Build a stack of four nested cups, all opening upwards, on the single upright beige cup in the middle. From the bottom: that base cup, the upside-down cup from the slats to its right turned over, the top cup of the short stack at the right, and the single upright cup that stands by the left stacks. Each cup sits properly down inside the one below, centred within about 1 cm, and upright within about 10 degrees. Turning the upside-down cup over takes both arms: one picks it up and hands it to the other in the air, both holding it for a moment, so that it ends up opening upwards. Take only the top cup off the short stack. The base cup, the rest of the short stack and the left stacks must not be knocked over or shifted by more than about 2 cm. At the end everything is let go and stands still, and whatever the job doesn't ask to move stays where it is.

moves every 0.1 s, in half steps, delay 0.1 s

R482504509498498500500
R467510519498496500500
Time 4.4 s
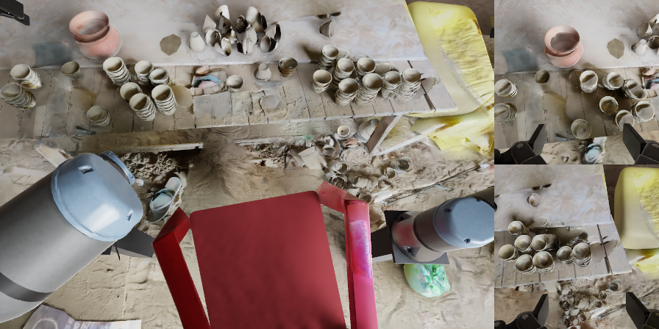C565 R648605382500586550600501499087 L365605388502587549600499497087

R429520537494492497500
R398526555492488497500
R361536575489482494500
R334542591487478494500
R314548602485476494500
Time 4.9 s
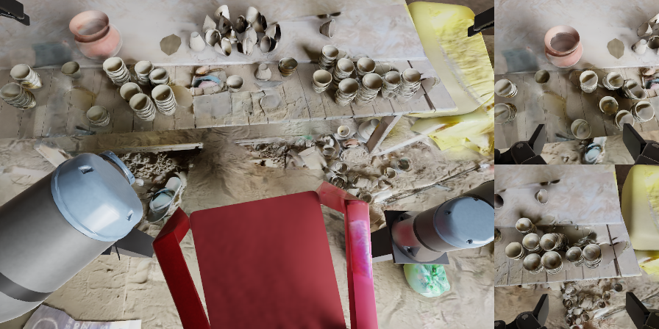C565 R636608389498588547600500504087 L365605388502587549600499497087

R301550606485474494500
R294552609485474494500
R292554611483474493500
R290556611483474493500
R290556611483474493500
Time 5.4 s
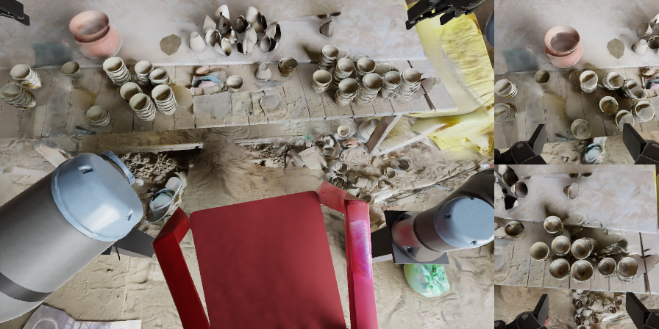C565 R607616405496592539598497517087 L365605388502587549600499497087

R290556611483474493500
R290556611483472493500
R290556611483472493500
R290558611483472493500
R292564609483472491500
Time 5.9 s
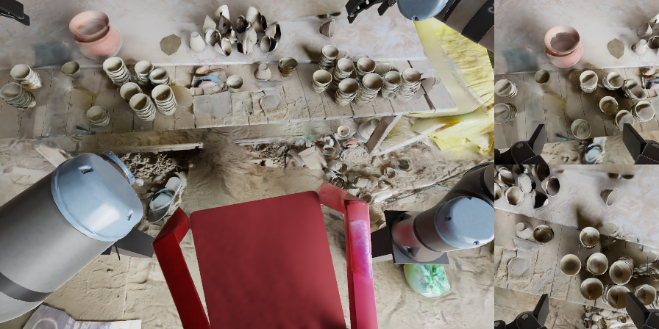C565 R576624422495595530595496531087 L365605388502587549600499497087

R294570609483472491500
R301588604483472491500
R306604599481472493500
R320630589481470493500
R331650581481470493500
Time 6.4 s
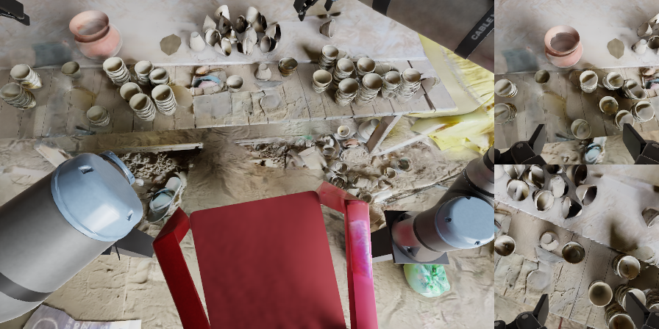C565 R546635438495598520589495545087 L365605388502587549600499497087

R352672568481470493500
R367690558481470491500
R390706543481470491500
R406718534481472491500
R423710524483474493500
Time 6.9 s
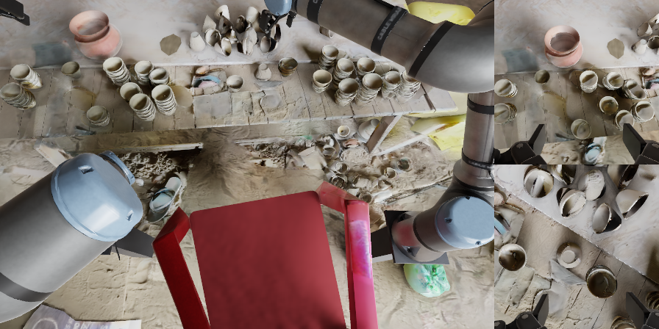C565 R524661448497600509581497559087 L365605388502587549600499497087

R436698518485476494500
R451662513488482496500
R462630510490484496500
R475586506494490499500
R485552504496494499500
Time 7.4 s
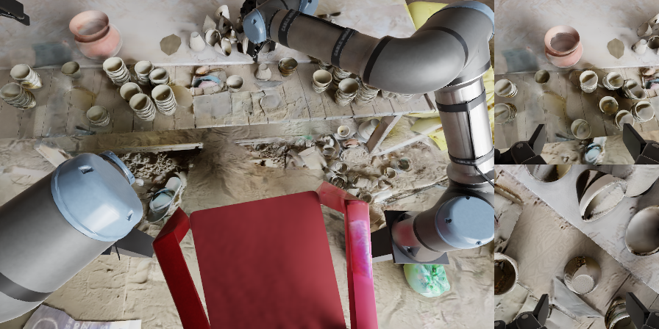C565 R515689451500600502574499568087 L365605388502587549600499497087

R491528503
R494514501
R496506501
R498504502
hold
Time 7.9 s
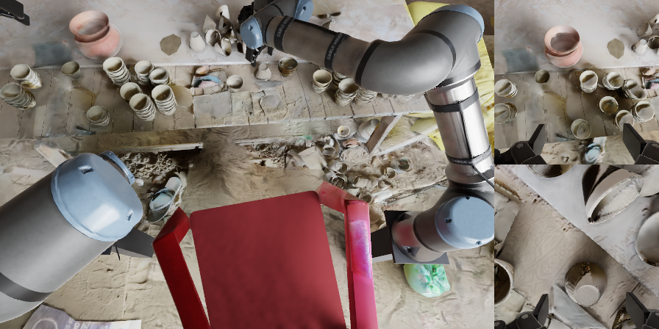C565 R513693451500600500572500569087 L365605388502587549600499497087

hold
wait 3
R507502497500482500500
R511506494500464500500
R516532490500448500500
R520554489500440500500
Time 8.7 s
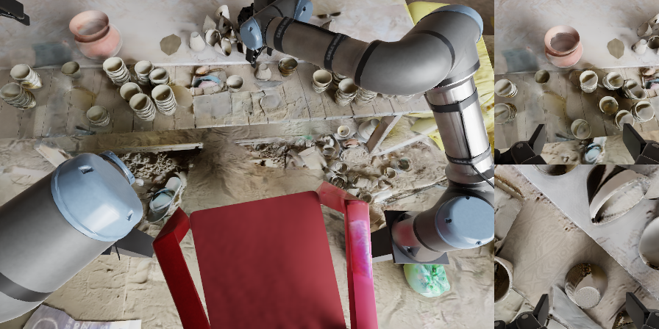C565 R514695451500600500566500575087 L365605388502587549600499497087

R518566491500452500500
R513574494500468500500
R509570495500482500500
R507566497500492500500
R504548499
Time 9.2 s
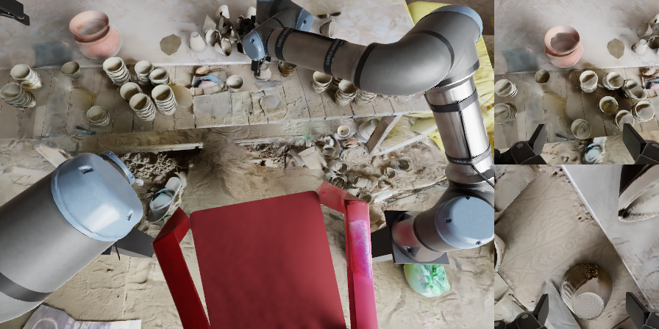C565 R515703450499600500550500587087 L365605388502587549600499497087

R504532499
R502518498
R502510498
R502506498
R502504500
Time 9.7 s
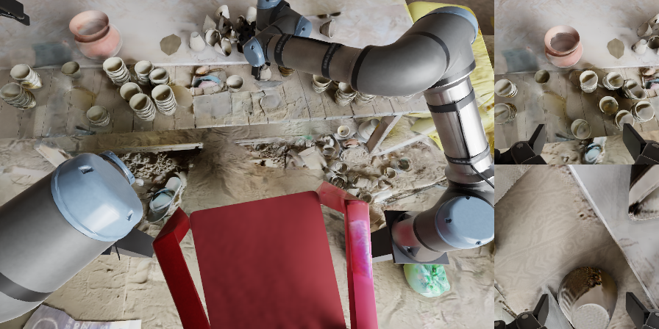C565 R515708450499600501549500587087 L365605388502587549600499497087

R502504500
hold
hold
hold
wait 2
R500498500500500500460 L518502503501500494500
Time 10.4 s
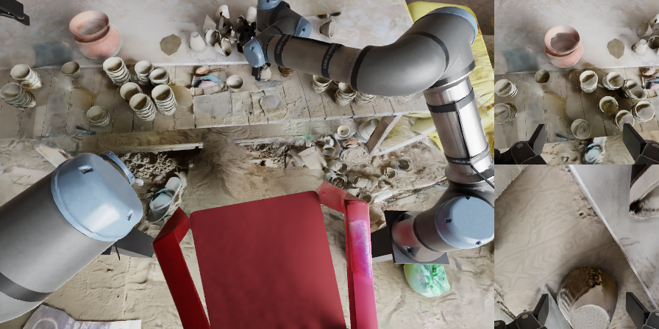C565 R516709450499600500549500587087 L365605388502587549600499497087

R500498500500500500460 L536502506500500490500
R500498500500500500460 L575506510499500478500
L609508513499500467500
R500498500500500500460 L649512519499500455500
R500498500500500500460 L681514522498500447500
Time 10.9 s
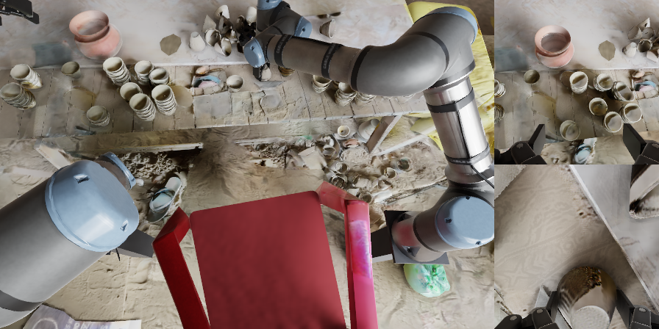C565 R516709450500600500549500587069 L372605389508586550600492498087

R500482500500500500460 L702516526499500441500
R500468500500500500460 L717518526498500437500
R498430500501498504490 L724516527498500435500
R498396498504496511490 L726516528498500433500
R495354491510490538490 L728516528498500433500
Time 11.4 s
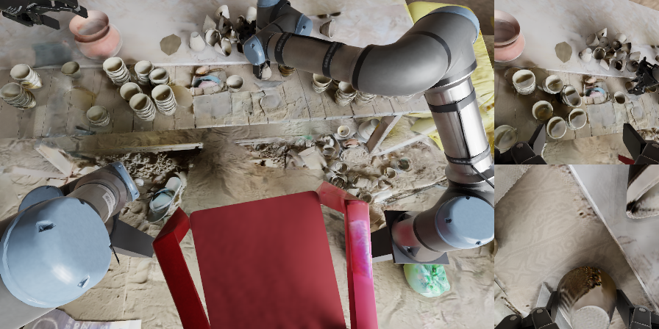C565 R516705449499600500549500587069 L402608393534580550593462498087

R494320485519484562490 L729516526496500433500
R496298475523478585490 L729516526496500433500
R499282467528474602490 L731516524496500433500
R507276455531472610490 L731516524498502433500
R517274442533470614490 L731516522498502433500
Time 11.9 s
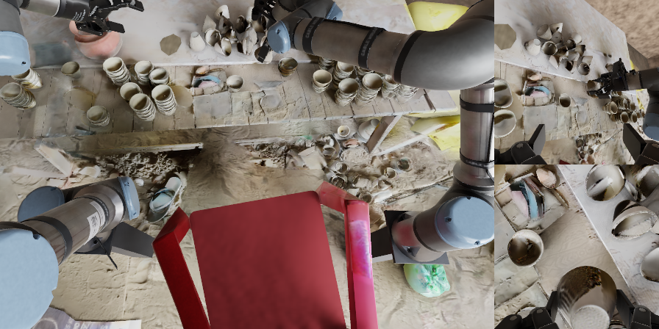C565 R515680447467594507540508591069 L436610399559564550574433499087

R530276428534470617490 L729516522498502433500
R542280415534470617490 L729516522499502431500
R553284405534470617490 L729518526497502431500
R561288394534470617490 L728520530497502431500
R565304395531472608490 L729524534497502431500
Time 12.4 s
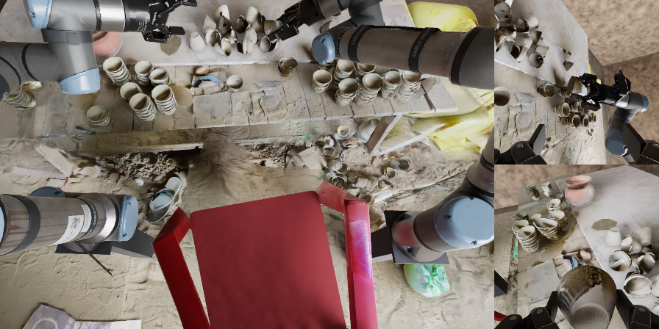C565 R518647438417555512521511597069 L469612404577540550547412499087

R565322397531472600490 L731526540497502429500
R556364412524476581490 L714528542498502433500
R546396428518480564490 L698528541500500437500
R532434450512486540490 L658526535500500449500
R519462469508492526490 L625522528498500459500
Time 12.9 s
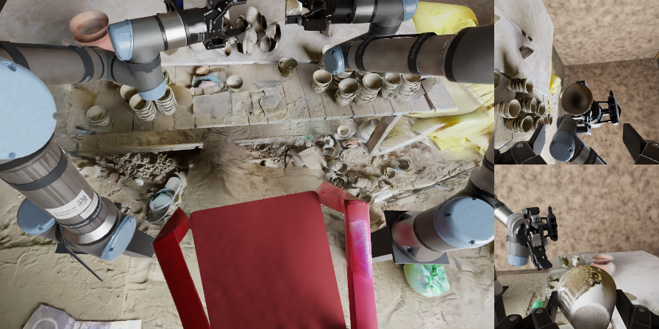C565 R526621425400508505505503600069 L502615411586512549515401499087

R511482483504496513490 L584516519498500473500
R506492491503498507490 L551510512499500484500
R503498496 L527506506499500492500
L514504502
L506502501
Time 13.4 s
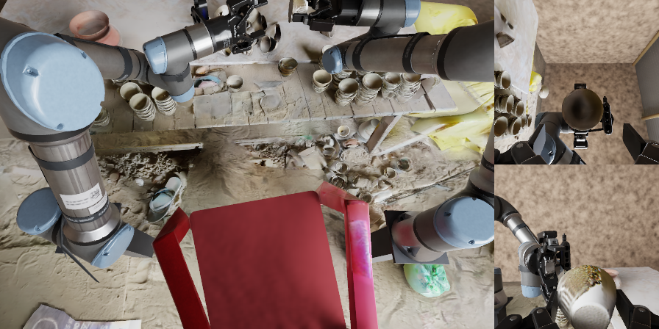C565 R528617422400499502502500600069 L514617414587501549501400500087

hold
hold
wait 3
L517500509
L536498518
L564498532
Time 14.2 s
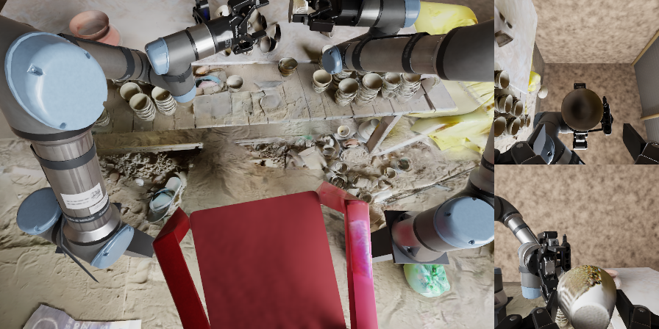C565 R528617422400499502502500600069 L515617414587500549500400500087

L586498544
L588498544
L584500544
L569500535
L558502529
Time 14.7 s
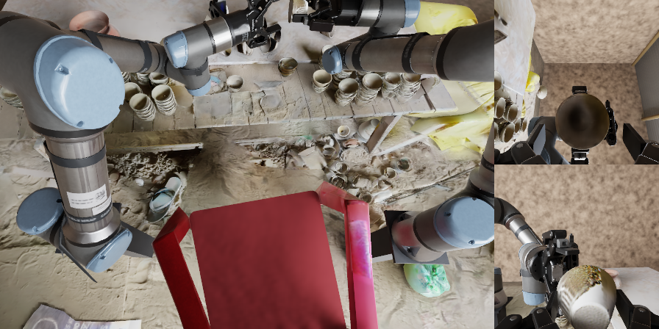C565 R528617422400499502502500600069 L526617420587500549500400500087

L539502520
L524502514
L513500508
L506500503
hold
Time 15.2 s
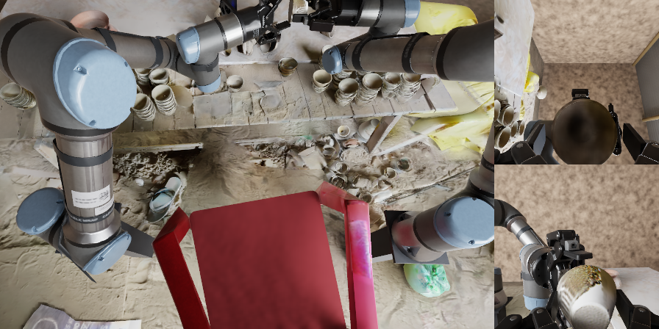C565 R528617422400499502502500600069 L532617423587500549500400500087

hold
hold
hold
L498500500500500500460
L498500500500500500460
L498500500500500500460
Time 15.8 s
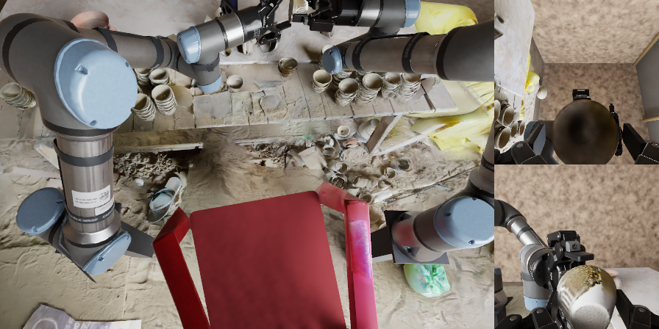C565 R528617422400499502502500600069 L533617423587500549500400500087

hold
L498498500500500500460
L500500500500500500460
L500500500500500500460
L500500500500500500460
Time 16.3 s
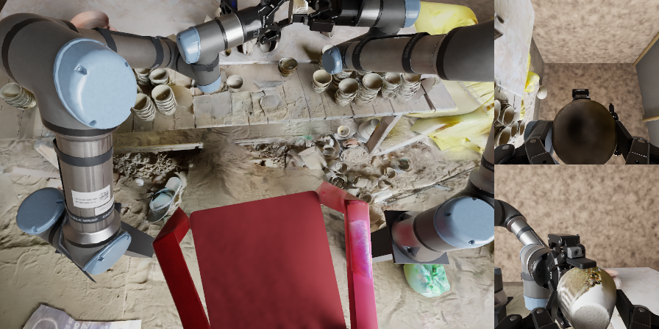C565 R528617422400499502502500600069 L532617423587500549500400500072

hold
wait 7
R500498500500500500519
R500498500500500500519
R516500501500500500519 L480500501
R533500499500500500519 L457502501502502500490
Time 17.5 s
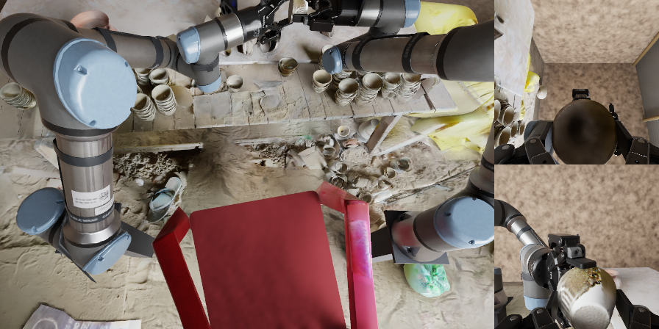C565 R528617422400499502502500600069 L532617423587500549500400500072

R561508501501500494519 L421516500508508511490
R583516501500498488505 L393526497517516523490
R598540507503496468500 L373548496528528541490
R584538507503496468500 L397542496525524536490
R585554511503494456500 L392554493531530545490
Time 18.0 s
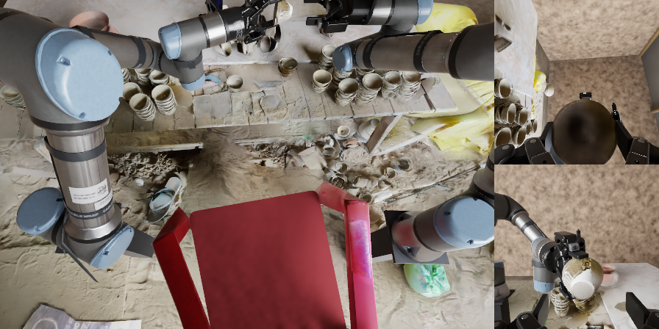C565 R537619423400505502501499600087 L520621423589505544509401494072

R568548507502494462500 L422540494523524534490
R573560510504494452500 L410550492528528541490
R560552505502494460500 L432538493521522532490
R575568510504492446500 L416550493528528541490
R589582512506490436500 L400560492535534550490
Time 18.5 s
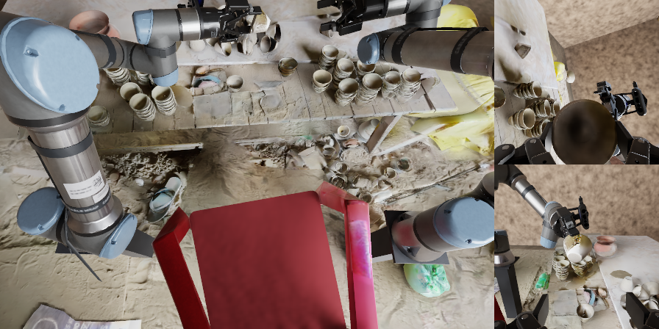C565 R547626425404527500499497600087 L507628423592519534528406478072

R603596516508488424500 L380572493541540559490
R607606517509486416500 L368582491544546566490
R607612515508486410500 L364588491548548570490
R595620511508486408500 L368600489549550573490
R581624511509486406500 L374610490551552577490
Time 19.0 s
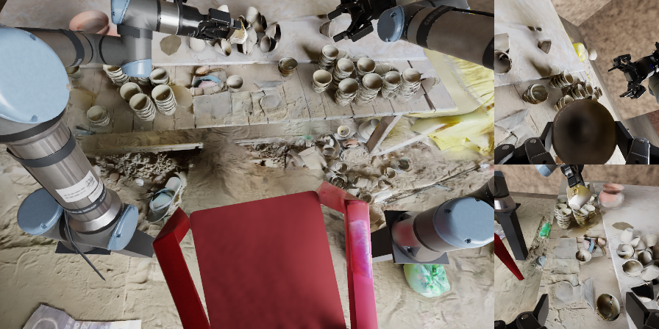C565 R563642429424565497492494599087 L489639423588543522548427452072

R562630508509486406500 L388622492552554579490
R545634507509486406500 L404630493550556581490
R523636506510486409500 L429636499550554579490
R507638505508486410500 L449640502549552577490
R495626503509488420500 L471636506546548570490
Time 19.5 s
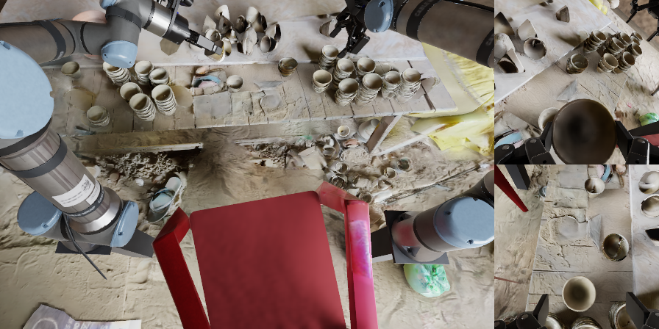C565 R570660430460591497483496598087 L475656422571569516554462425072

R489614502507490428500 L487632508540544565490
R488592500507492444500 L496610510534536552490
R488574500505494456500 L502590511528528541490
R490550498503496470500 L503560507518518527490
R494532499501498482500 L503538505512512516490
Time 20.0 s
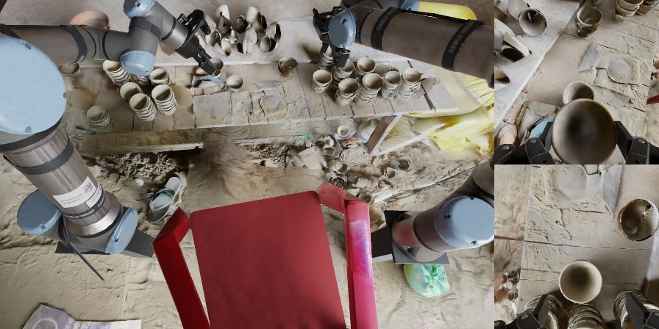C565 R569676431493600500477499597087 L472675423550584519543494410072

R496520499500498490500 L504520503507506509490
R498512498 L502510502503504505490
R498508498 L502506500
R500506498 L502504500
R500504498
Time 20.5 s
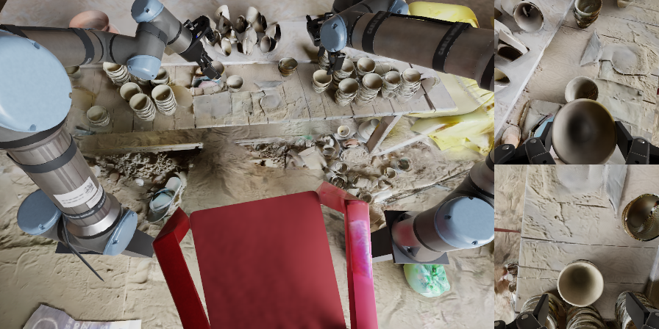C565 R568679431499600500476500597087 L472678424546586520540500408072

hold
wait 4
R507514497 L517504507
R515528496 L534510516
R515548496 L566524529
R515564496 L593534539
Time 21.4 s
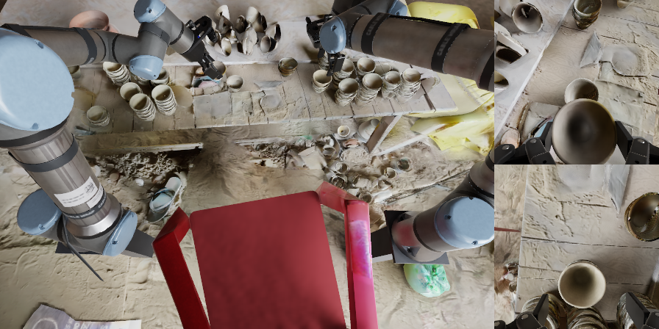C565 R568680430499600500476500597087 L474679424546586520540500408072

R511566498 L595558539
R506562499 L587578536
R504556499 L563582524
R502548500 L540580514
R502536500 L521568507
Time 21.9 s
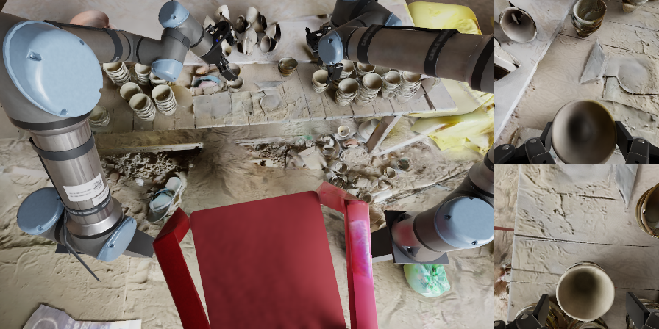C565 R570689430499600500476500597087 L487687430546586520540500408072

R502524500 L510558504
R502514500 L504540503
R502506500 L502528500
L500518498
L500510498
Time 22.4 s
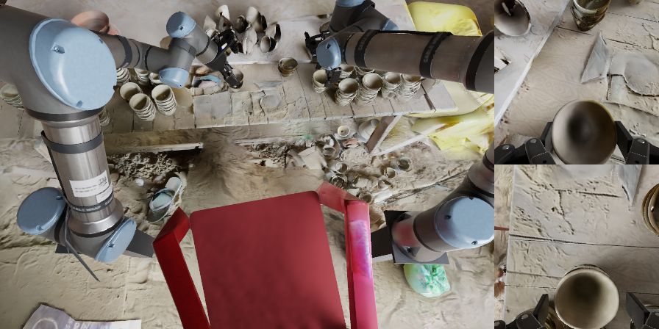C565 R570693430499600500476500597087 L489695431547586520540500408072

L498506498
L498504498
hold
hold
hold
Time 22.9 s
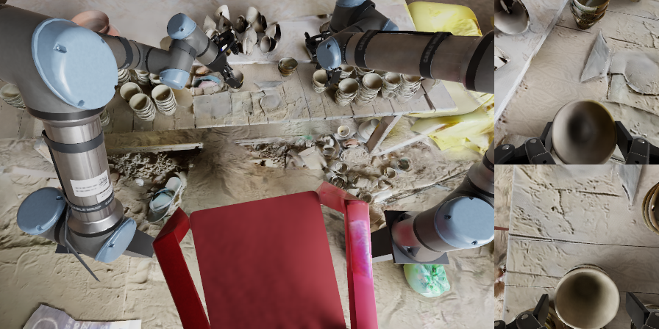C565 R570693430499600500476500597087 L489696431546586520540500408072

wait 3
R500500500500500500460 L500498500500500500516
R500500500500500500460 L500498500500500500516
R500500500502500500460 L500498500500500500516
L500498500500500500516
R500500500500500500460 L494486497500500500516
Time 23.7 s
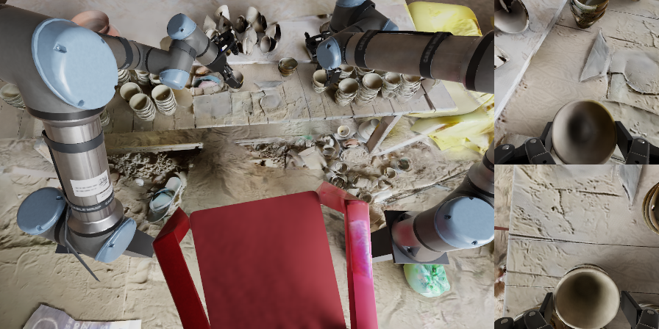C565 R570693430499600500476500597075 L489696430546586520540500408078

R500500500500500500460 L487474494
R498488500500500500460 L469444489
R498478500500500500460 L454420483
R498464500 L427388474
R498454502 L404364469
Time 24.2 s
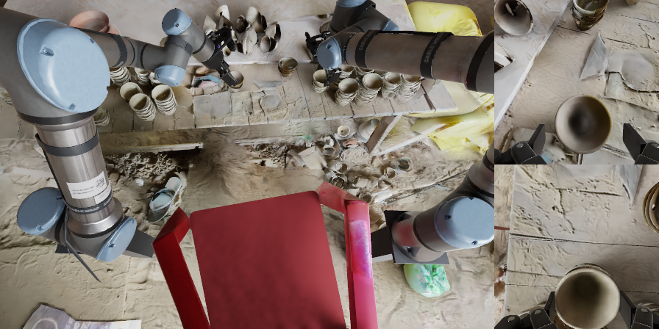C565 R570692430499600500476500597071 L486690429546586520540500408087

R498436502 L377350468500502502500
R496422501 L359344468
R471412502 L334360476
R447408504 L316378483498502502500
R414428505 L298408494498502502500
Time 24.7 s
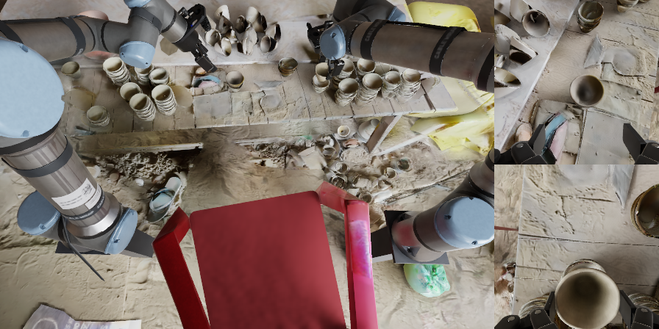C565 R569683430499600500476500597071 L467669425546587520539500408087

R390448507 L285432502497504504500
R371468506 L277458511
R361486506 L272474519
R357494508 L272486523
R355498507 L269494524500502502500
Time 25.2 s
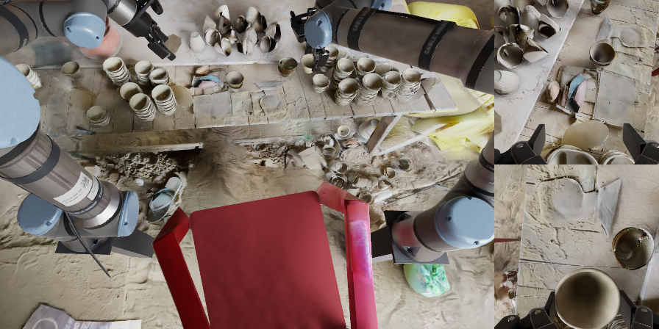C565 R553675431499600500476500597071 L434659426544588518538500407087

R353500507 L269496528
R353502507 L269496528500504502500
R351502507 L268496530
R351502507 L268500530
R351502507 L268500530500504502500
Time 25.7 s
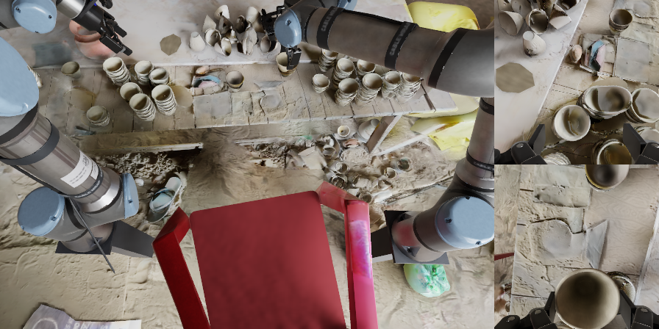C565 R531675432499600500476500597071 L400658431544588517537500407087

R353502507 L266500530
R357502506 L266500530
R361502506 L266500530499502504500
R384502504 L266502530
R406502503 L266502530499504504500
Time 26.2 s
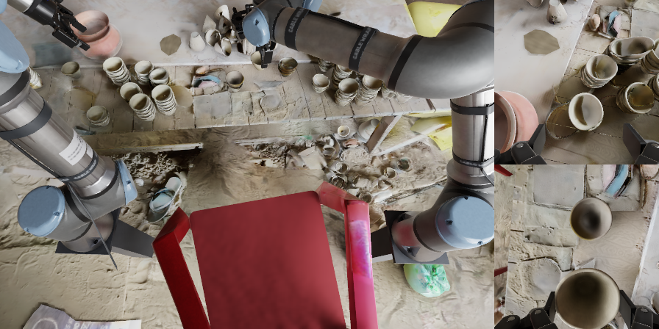C565 R509675433499600500476500597071 L365658436543589516535500406087

R437502502 L266508530
R461504502 L266512530
R480504501 L291554530498504502500
R490504500 L313594529497504504500
R494502501 L370630526
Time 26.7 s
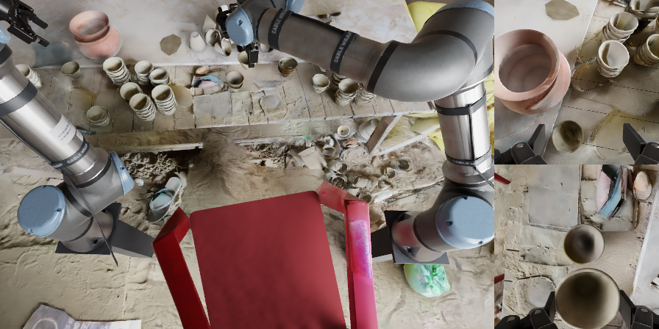C565 R500675434499600500476500597071 L331660440542590515534500406087

L420652522
L461640516
L488622510
L499584506
L502554502
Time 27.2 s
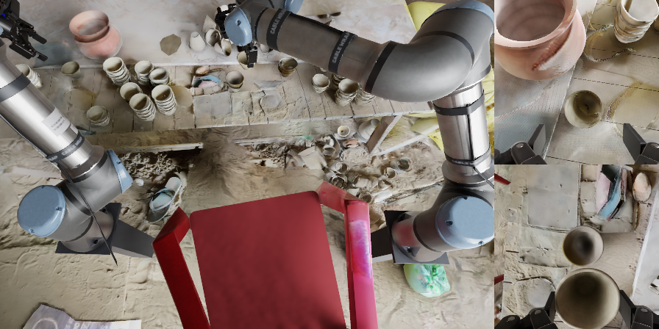C565 R499675434499600500476500597071 L318681444541590514533500405087

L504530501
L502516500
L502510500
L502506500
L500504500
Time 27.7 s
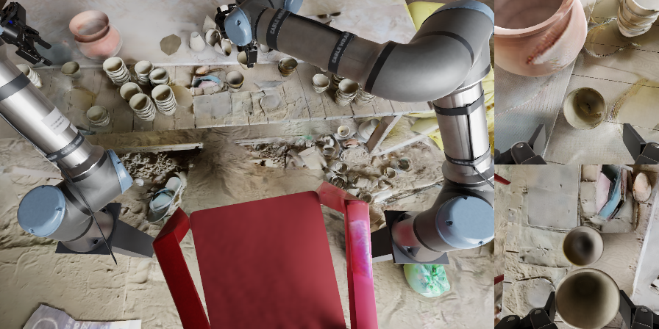C565 R499675434499600500476500597071 L318684444541590514533500405087

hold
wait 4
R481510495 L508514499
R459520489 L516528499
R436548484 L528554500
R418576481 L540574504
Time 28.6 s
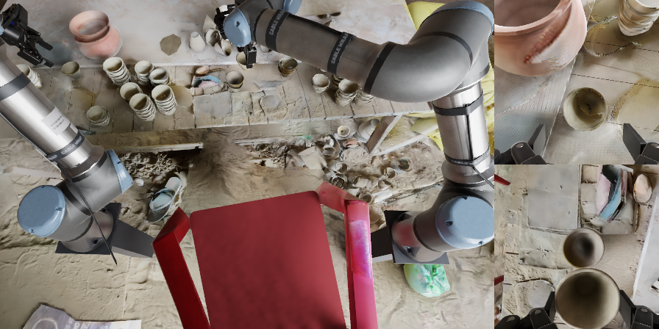C565 R498676433499600500476500597071 L319686444541590514533500405087

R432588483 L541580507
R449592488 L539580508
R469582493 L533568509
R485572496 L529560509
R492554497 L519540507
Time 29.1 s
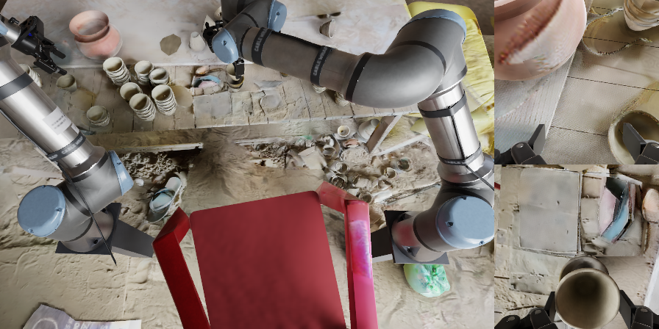C565 R489688431499600500476500597071 L325698445541590514533500405087

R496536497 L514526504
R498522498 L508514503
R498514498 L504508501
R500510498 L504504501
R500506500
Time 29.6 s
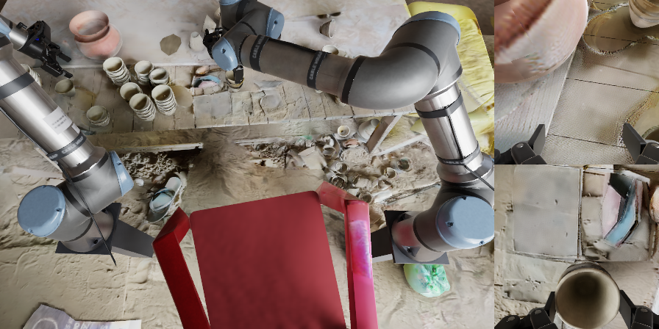C565 R488692431499600500476500597071 L326701445541590514533500405087

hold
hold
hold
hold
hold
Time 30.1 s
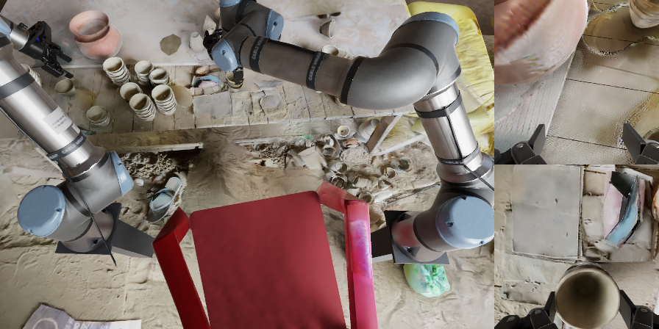C565 R488693431499600500476500597071 L327701445541590514533500405087

R500498500500500500516 L490480498
R500498500500500500516 L480460497
R500498500500500500516 L469430479499504506500
R500498500500500500516 L458402461498504510500
R500484500500500500516 L470412408494510525500
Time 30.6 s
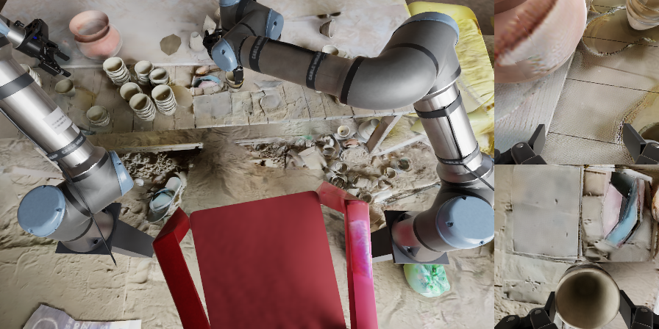C565 R488693431499600500476500597078 L325698444541590513532499405087

R500472500 L485430362490514537500
R504440499 L505482355488516539500
R509410497 L517526365490514537500
R545384487 L521554404492510527500
R579368476 L522570441495508517500
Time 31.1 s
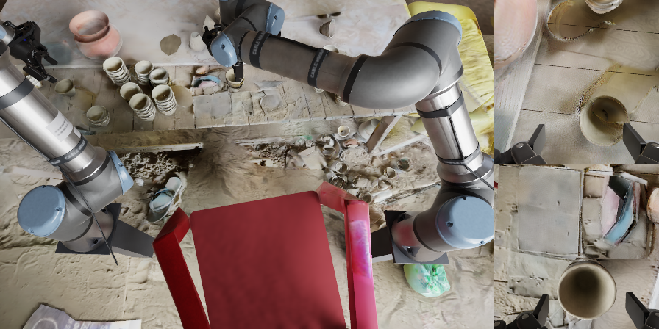C565 R489686430500600500476500597087 L324692425525597506526500403087

R619362464 L517566468496504510500
R649366453 L514558486
R666370447 L509542493
R677374445 L507528497
R666386447 L502516498
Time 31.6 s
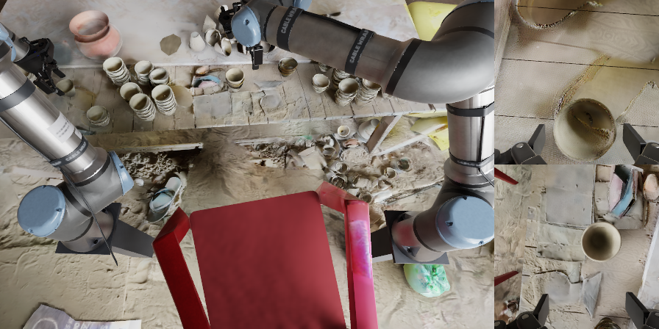C565 R506667425500600500476500597087 L326700422521598505524499403087

R653398451 L500508500
R624418461
R596436469
R564458478
R539476486
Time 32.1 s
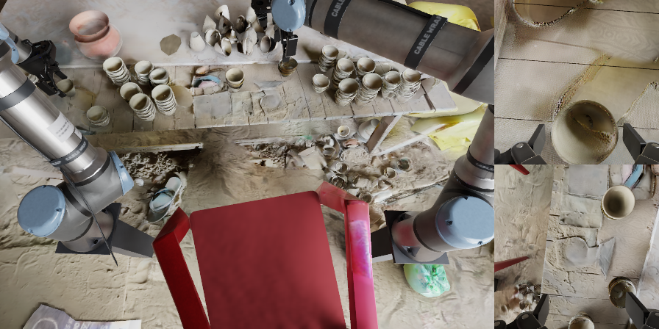C565 R528652418499600500476500597087 L327702422521598504524499403087

R521488493
R511494496
R506496499
R504498499
hold
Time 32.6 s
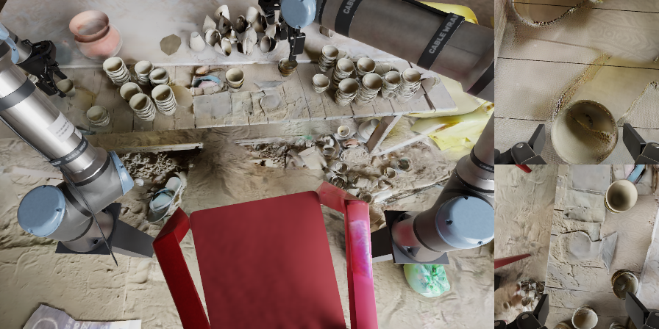C565 R530650418499600500476500597087 L326702422521598504524499403087

hold
hold
hold
hold
L500500500500500500460
L500498500500500500460
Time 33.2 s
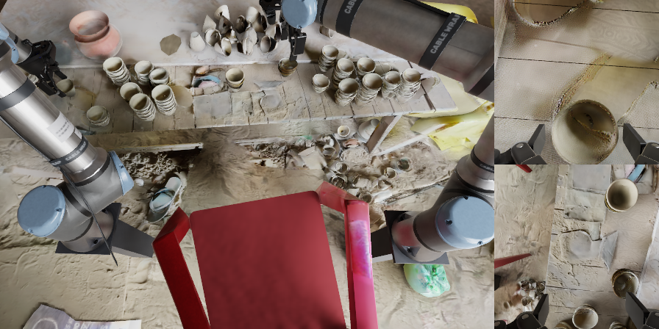C565 R531650417499600500476500597087 L326702422521598504524499403087

L500498500502500500460
hold
L500498500502500500460
L500500498500500500460
L498486498500500500460
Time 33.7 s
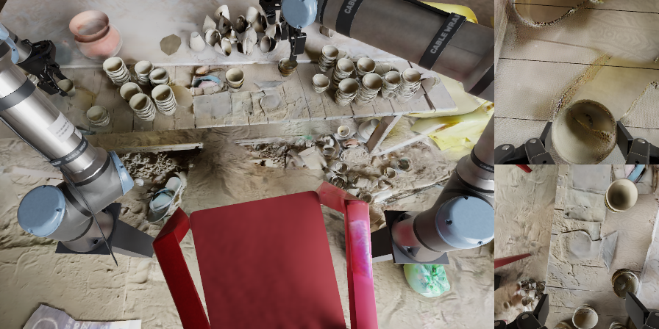C565 R530650417499600500476500597087 L326701422521598505524500403072

L494474497500500500460
L488442496
L482414497
L476370496
L473334494
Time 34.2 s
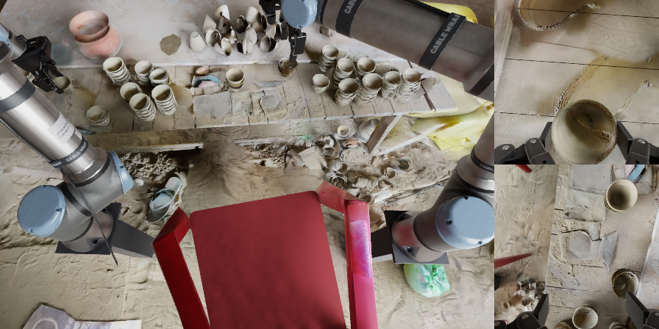C565 R530650418499600500476500597087 L325696421521598505524500403072

L481302495
L489282494
L543296499
L593318503
L649368505
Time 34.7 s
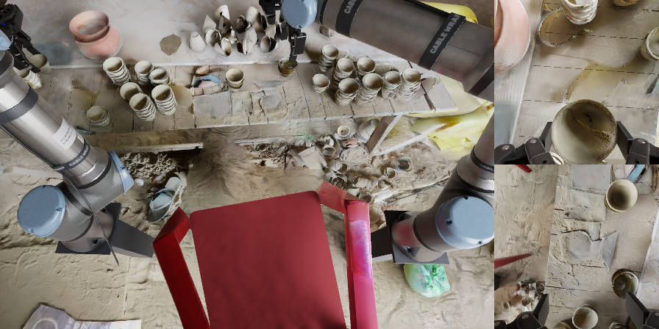C565 R530650418499600500476500597087 L324667421521598505524500403072

L691412508
L715450510
L730476508
L737490509
L739496510
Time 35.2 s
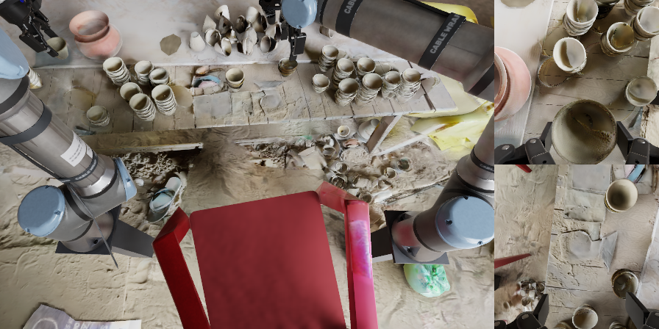C565 R530650418499600500476500597087 L352654422521598505524500403072

L741498510
L741498510
L743500510
L743500510
L744500508
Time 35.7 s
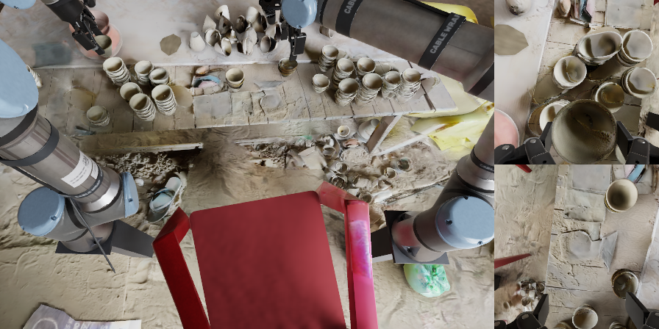C565 R530650418499600500476500597087 L388653424521598505524500403072

L744502508
L743500510
L743502510
L741506510
L741512510
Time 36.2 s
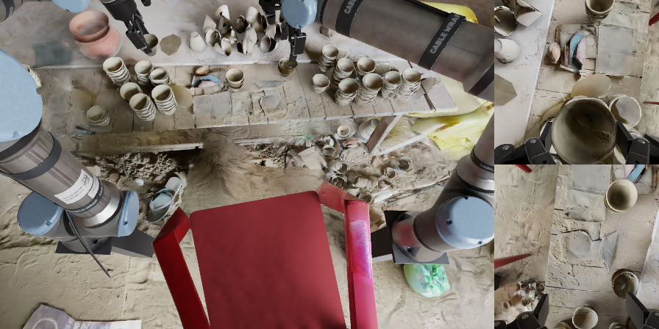C565 R530650418499600500476500597087 L424653426521598505524500403072

L737534509
L734556509
L710580505
L690596502
L648594499
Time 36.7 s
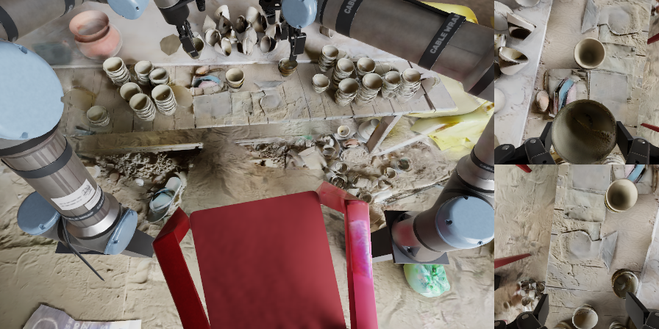C565 R530650418499600500476500597087 L459659428521598505524500403072

L615588500
L575564500
L545542499
L524524500
L512512500
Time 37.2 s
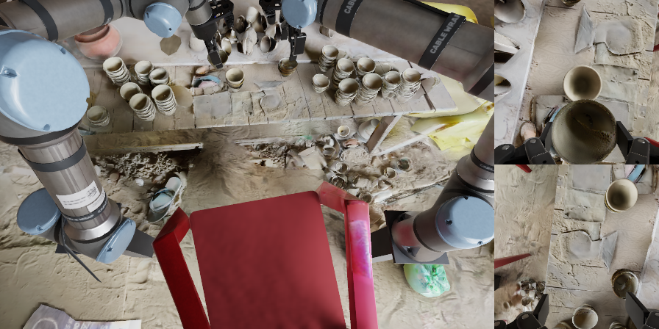C565 R530650418499600500476500597087 L475670427521598505524500403072

L506508501
L504504501
L502504500
L502502500
hold
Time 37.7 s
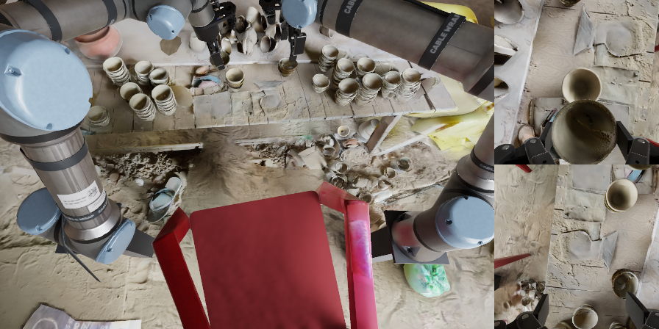C565 R530650418499600500476500597087 L476671427521598505524500403072

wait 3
L519510505
L541520511
L565548514
L582574519
L569586515
L551590510
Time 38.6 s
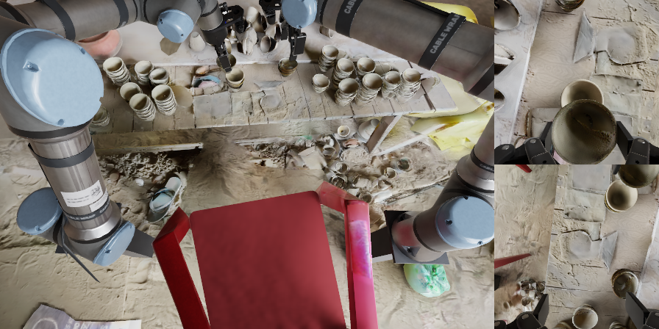C565 R530650418499600500476500597087 L483676429521598505524500403072

L532580505
L516570502
L506550499
L502532498
L500518498
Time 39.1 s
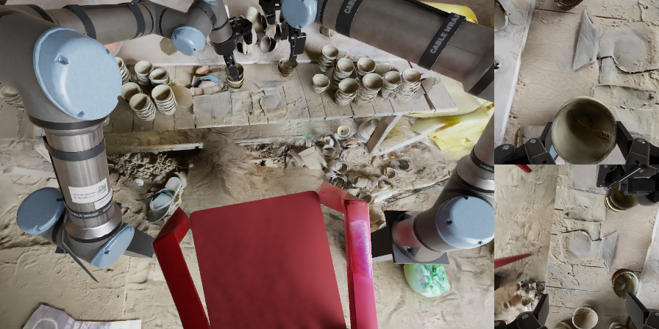C565 R530650418499600500476500597087 L488687430521598505524500403072

L500510498
L500506498
L500504498
hold
hold
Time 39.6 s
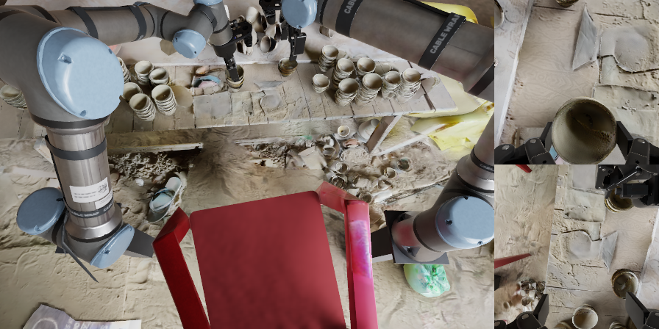C565 R530650418499600500476500597087 L488689430521598505524500403072

hold
hold
L500498502500500500516
L500498502500500500516
L500498502500500500516
L500498502500500500516
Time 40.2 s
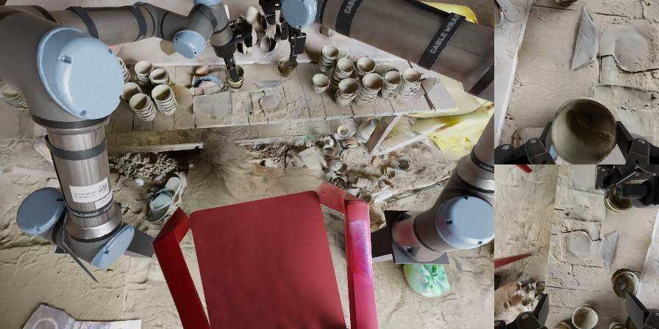C565 R530650418499600500476500597087 L488689430521598505524500403072

L498486502500500500516
L494474499
L488446498
L482420497
L477386494
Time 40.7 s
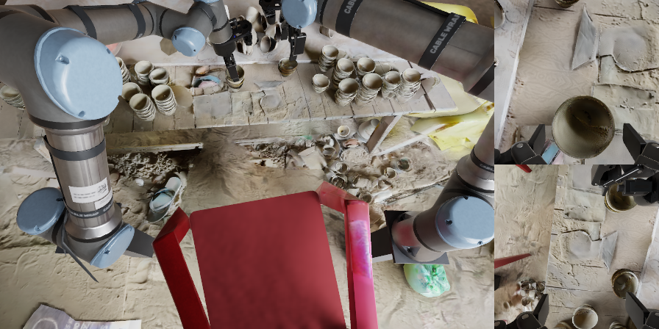C565 R530650418499600500476500597087 L488687430521598504524499403087

L471360493
L471354493
L471354493
L475378494
L481400495
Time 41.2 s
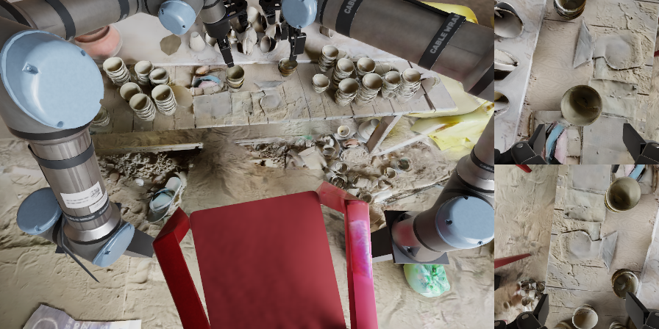C565 R530650418499600500476500597087 L483666429521598505524499403087

L486432496
L492458497
L496476497
L498486500
L498492500
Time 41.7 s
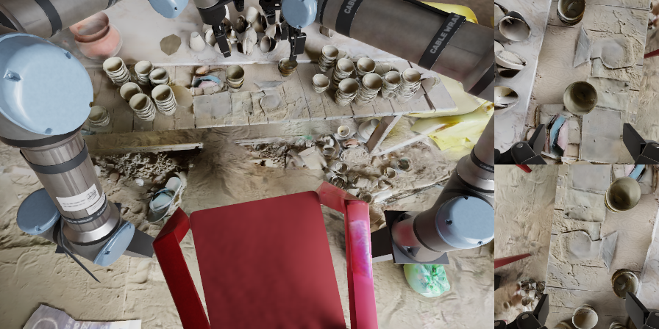C565 R530650418499600500476500597087 L482658429521598505524499403087

L500494500
hold
hold
hold
hold
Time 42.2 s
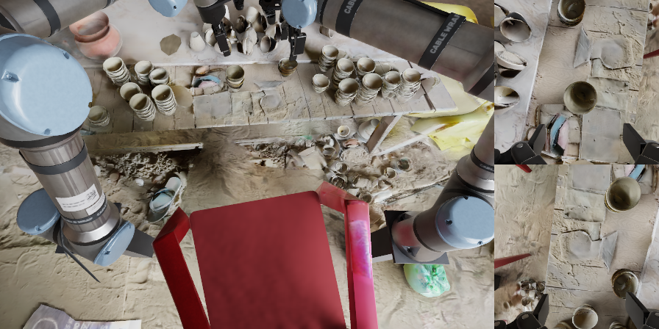C565 R530650418499600500476500597087 L482657428521598505524500403087

hold
hold
hold
hold
hold
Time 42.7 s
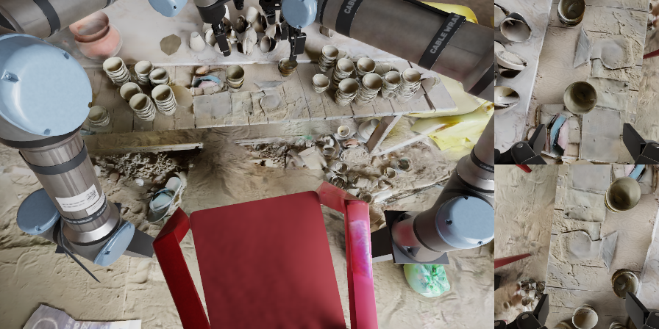C565 R530650418499600500476500597087 L482657428521598505524500403087

hold
hold
hold
hold
hold
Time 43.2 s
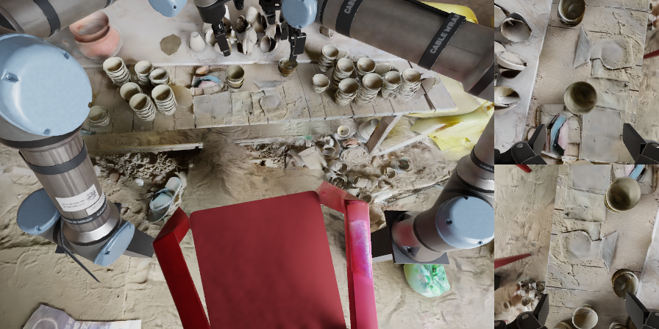C565 R530650418499600500476500597087 L482657429521598505524500403087

done
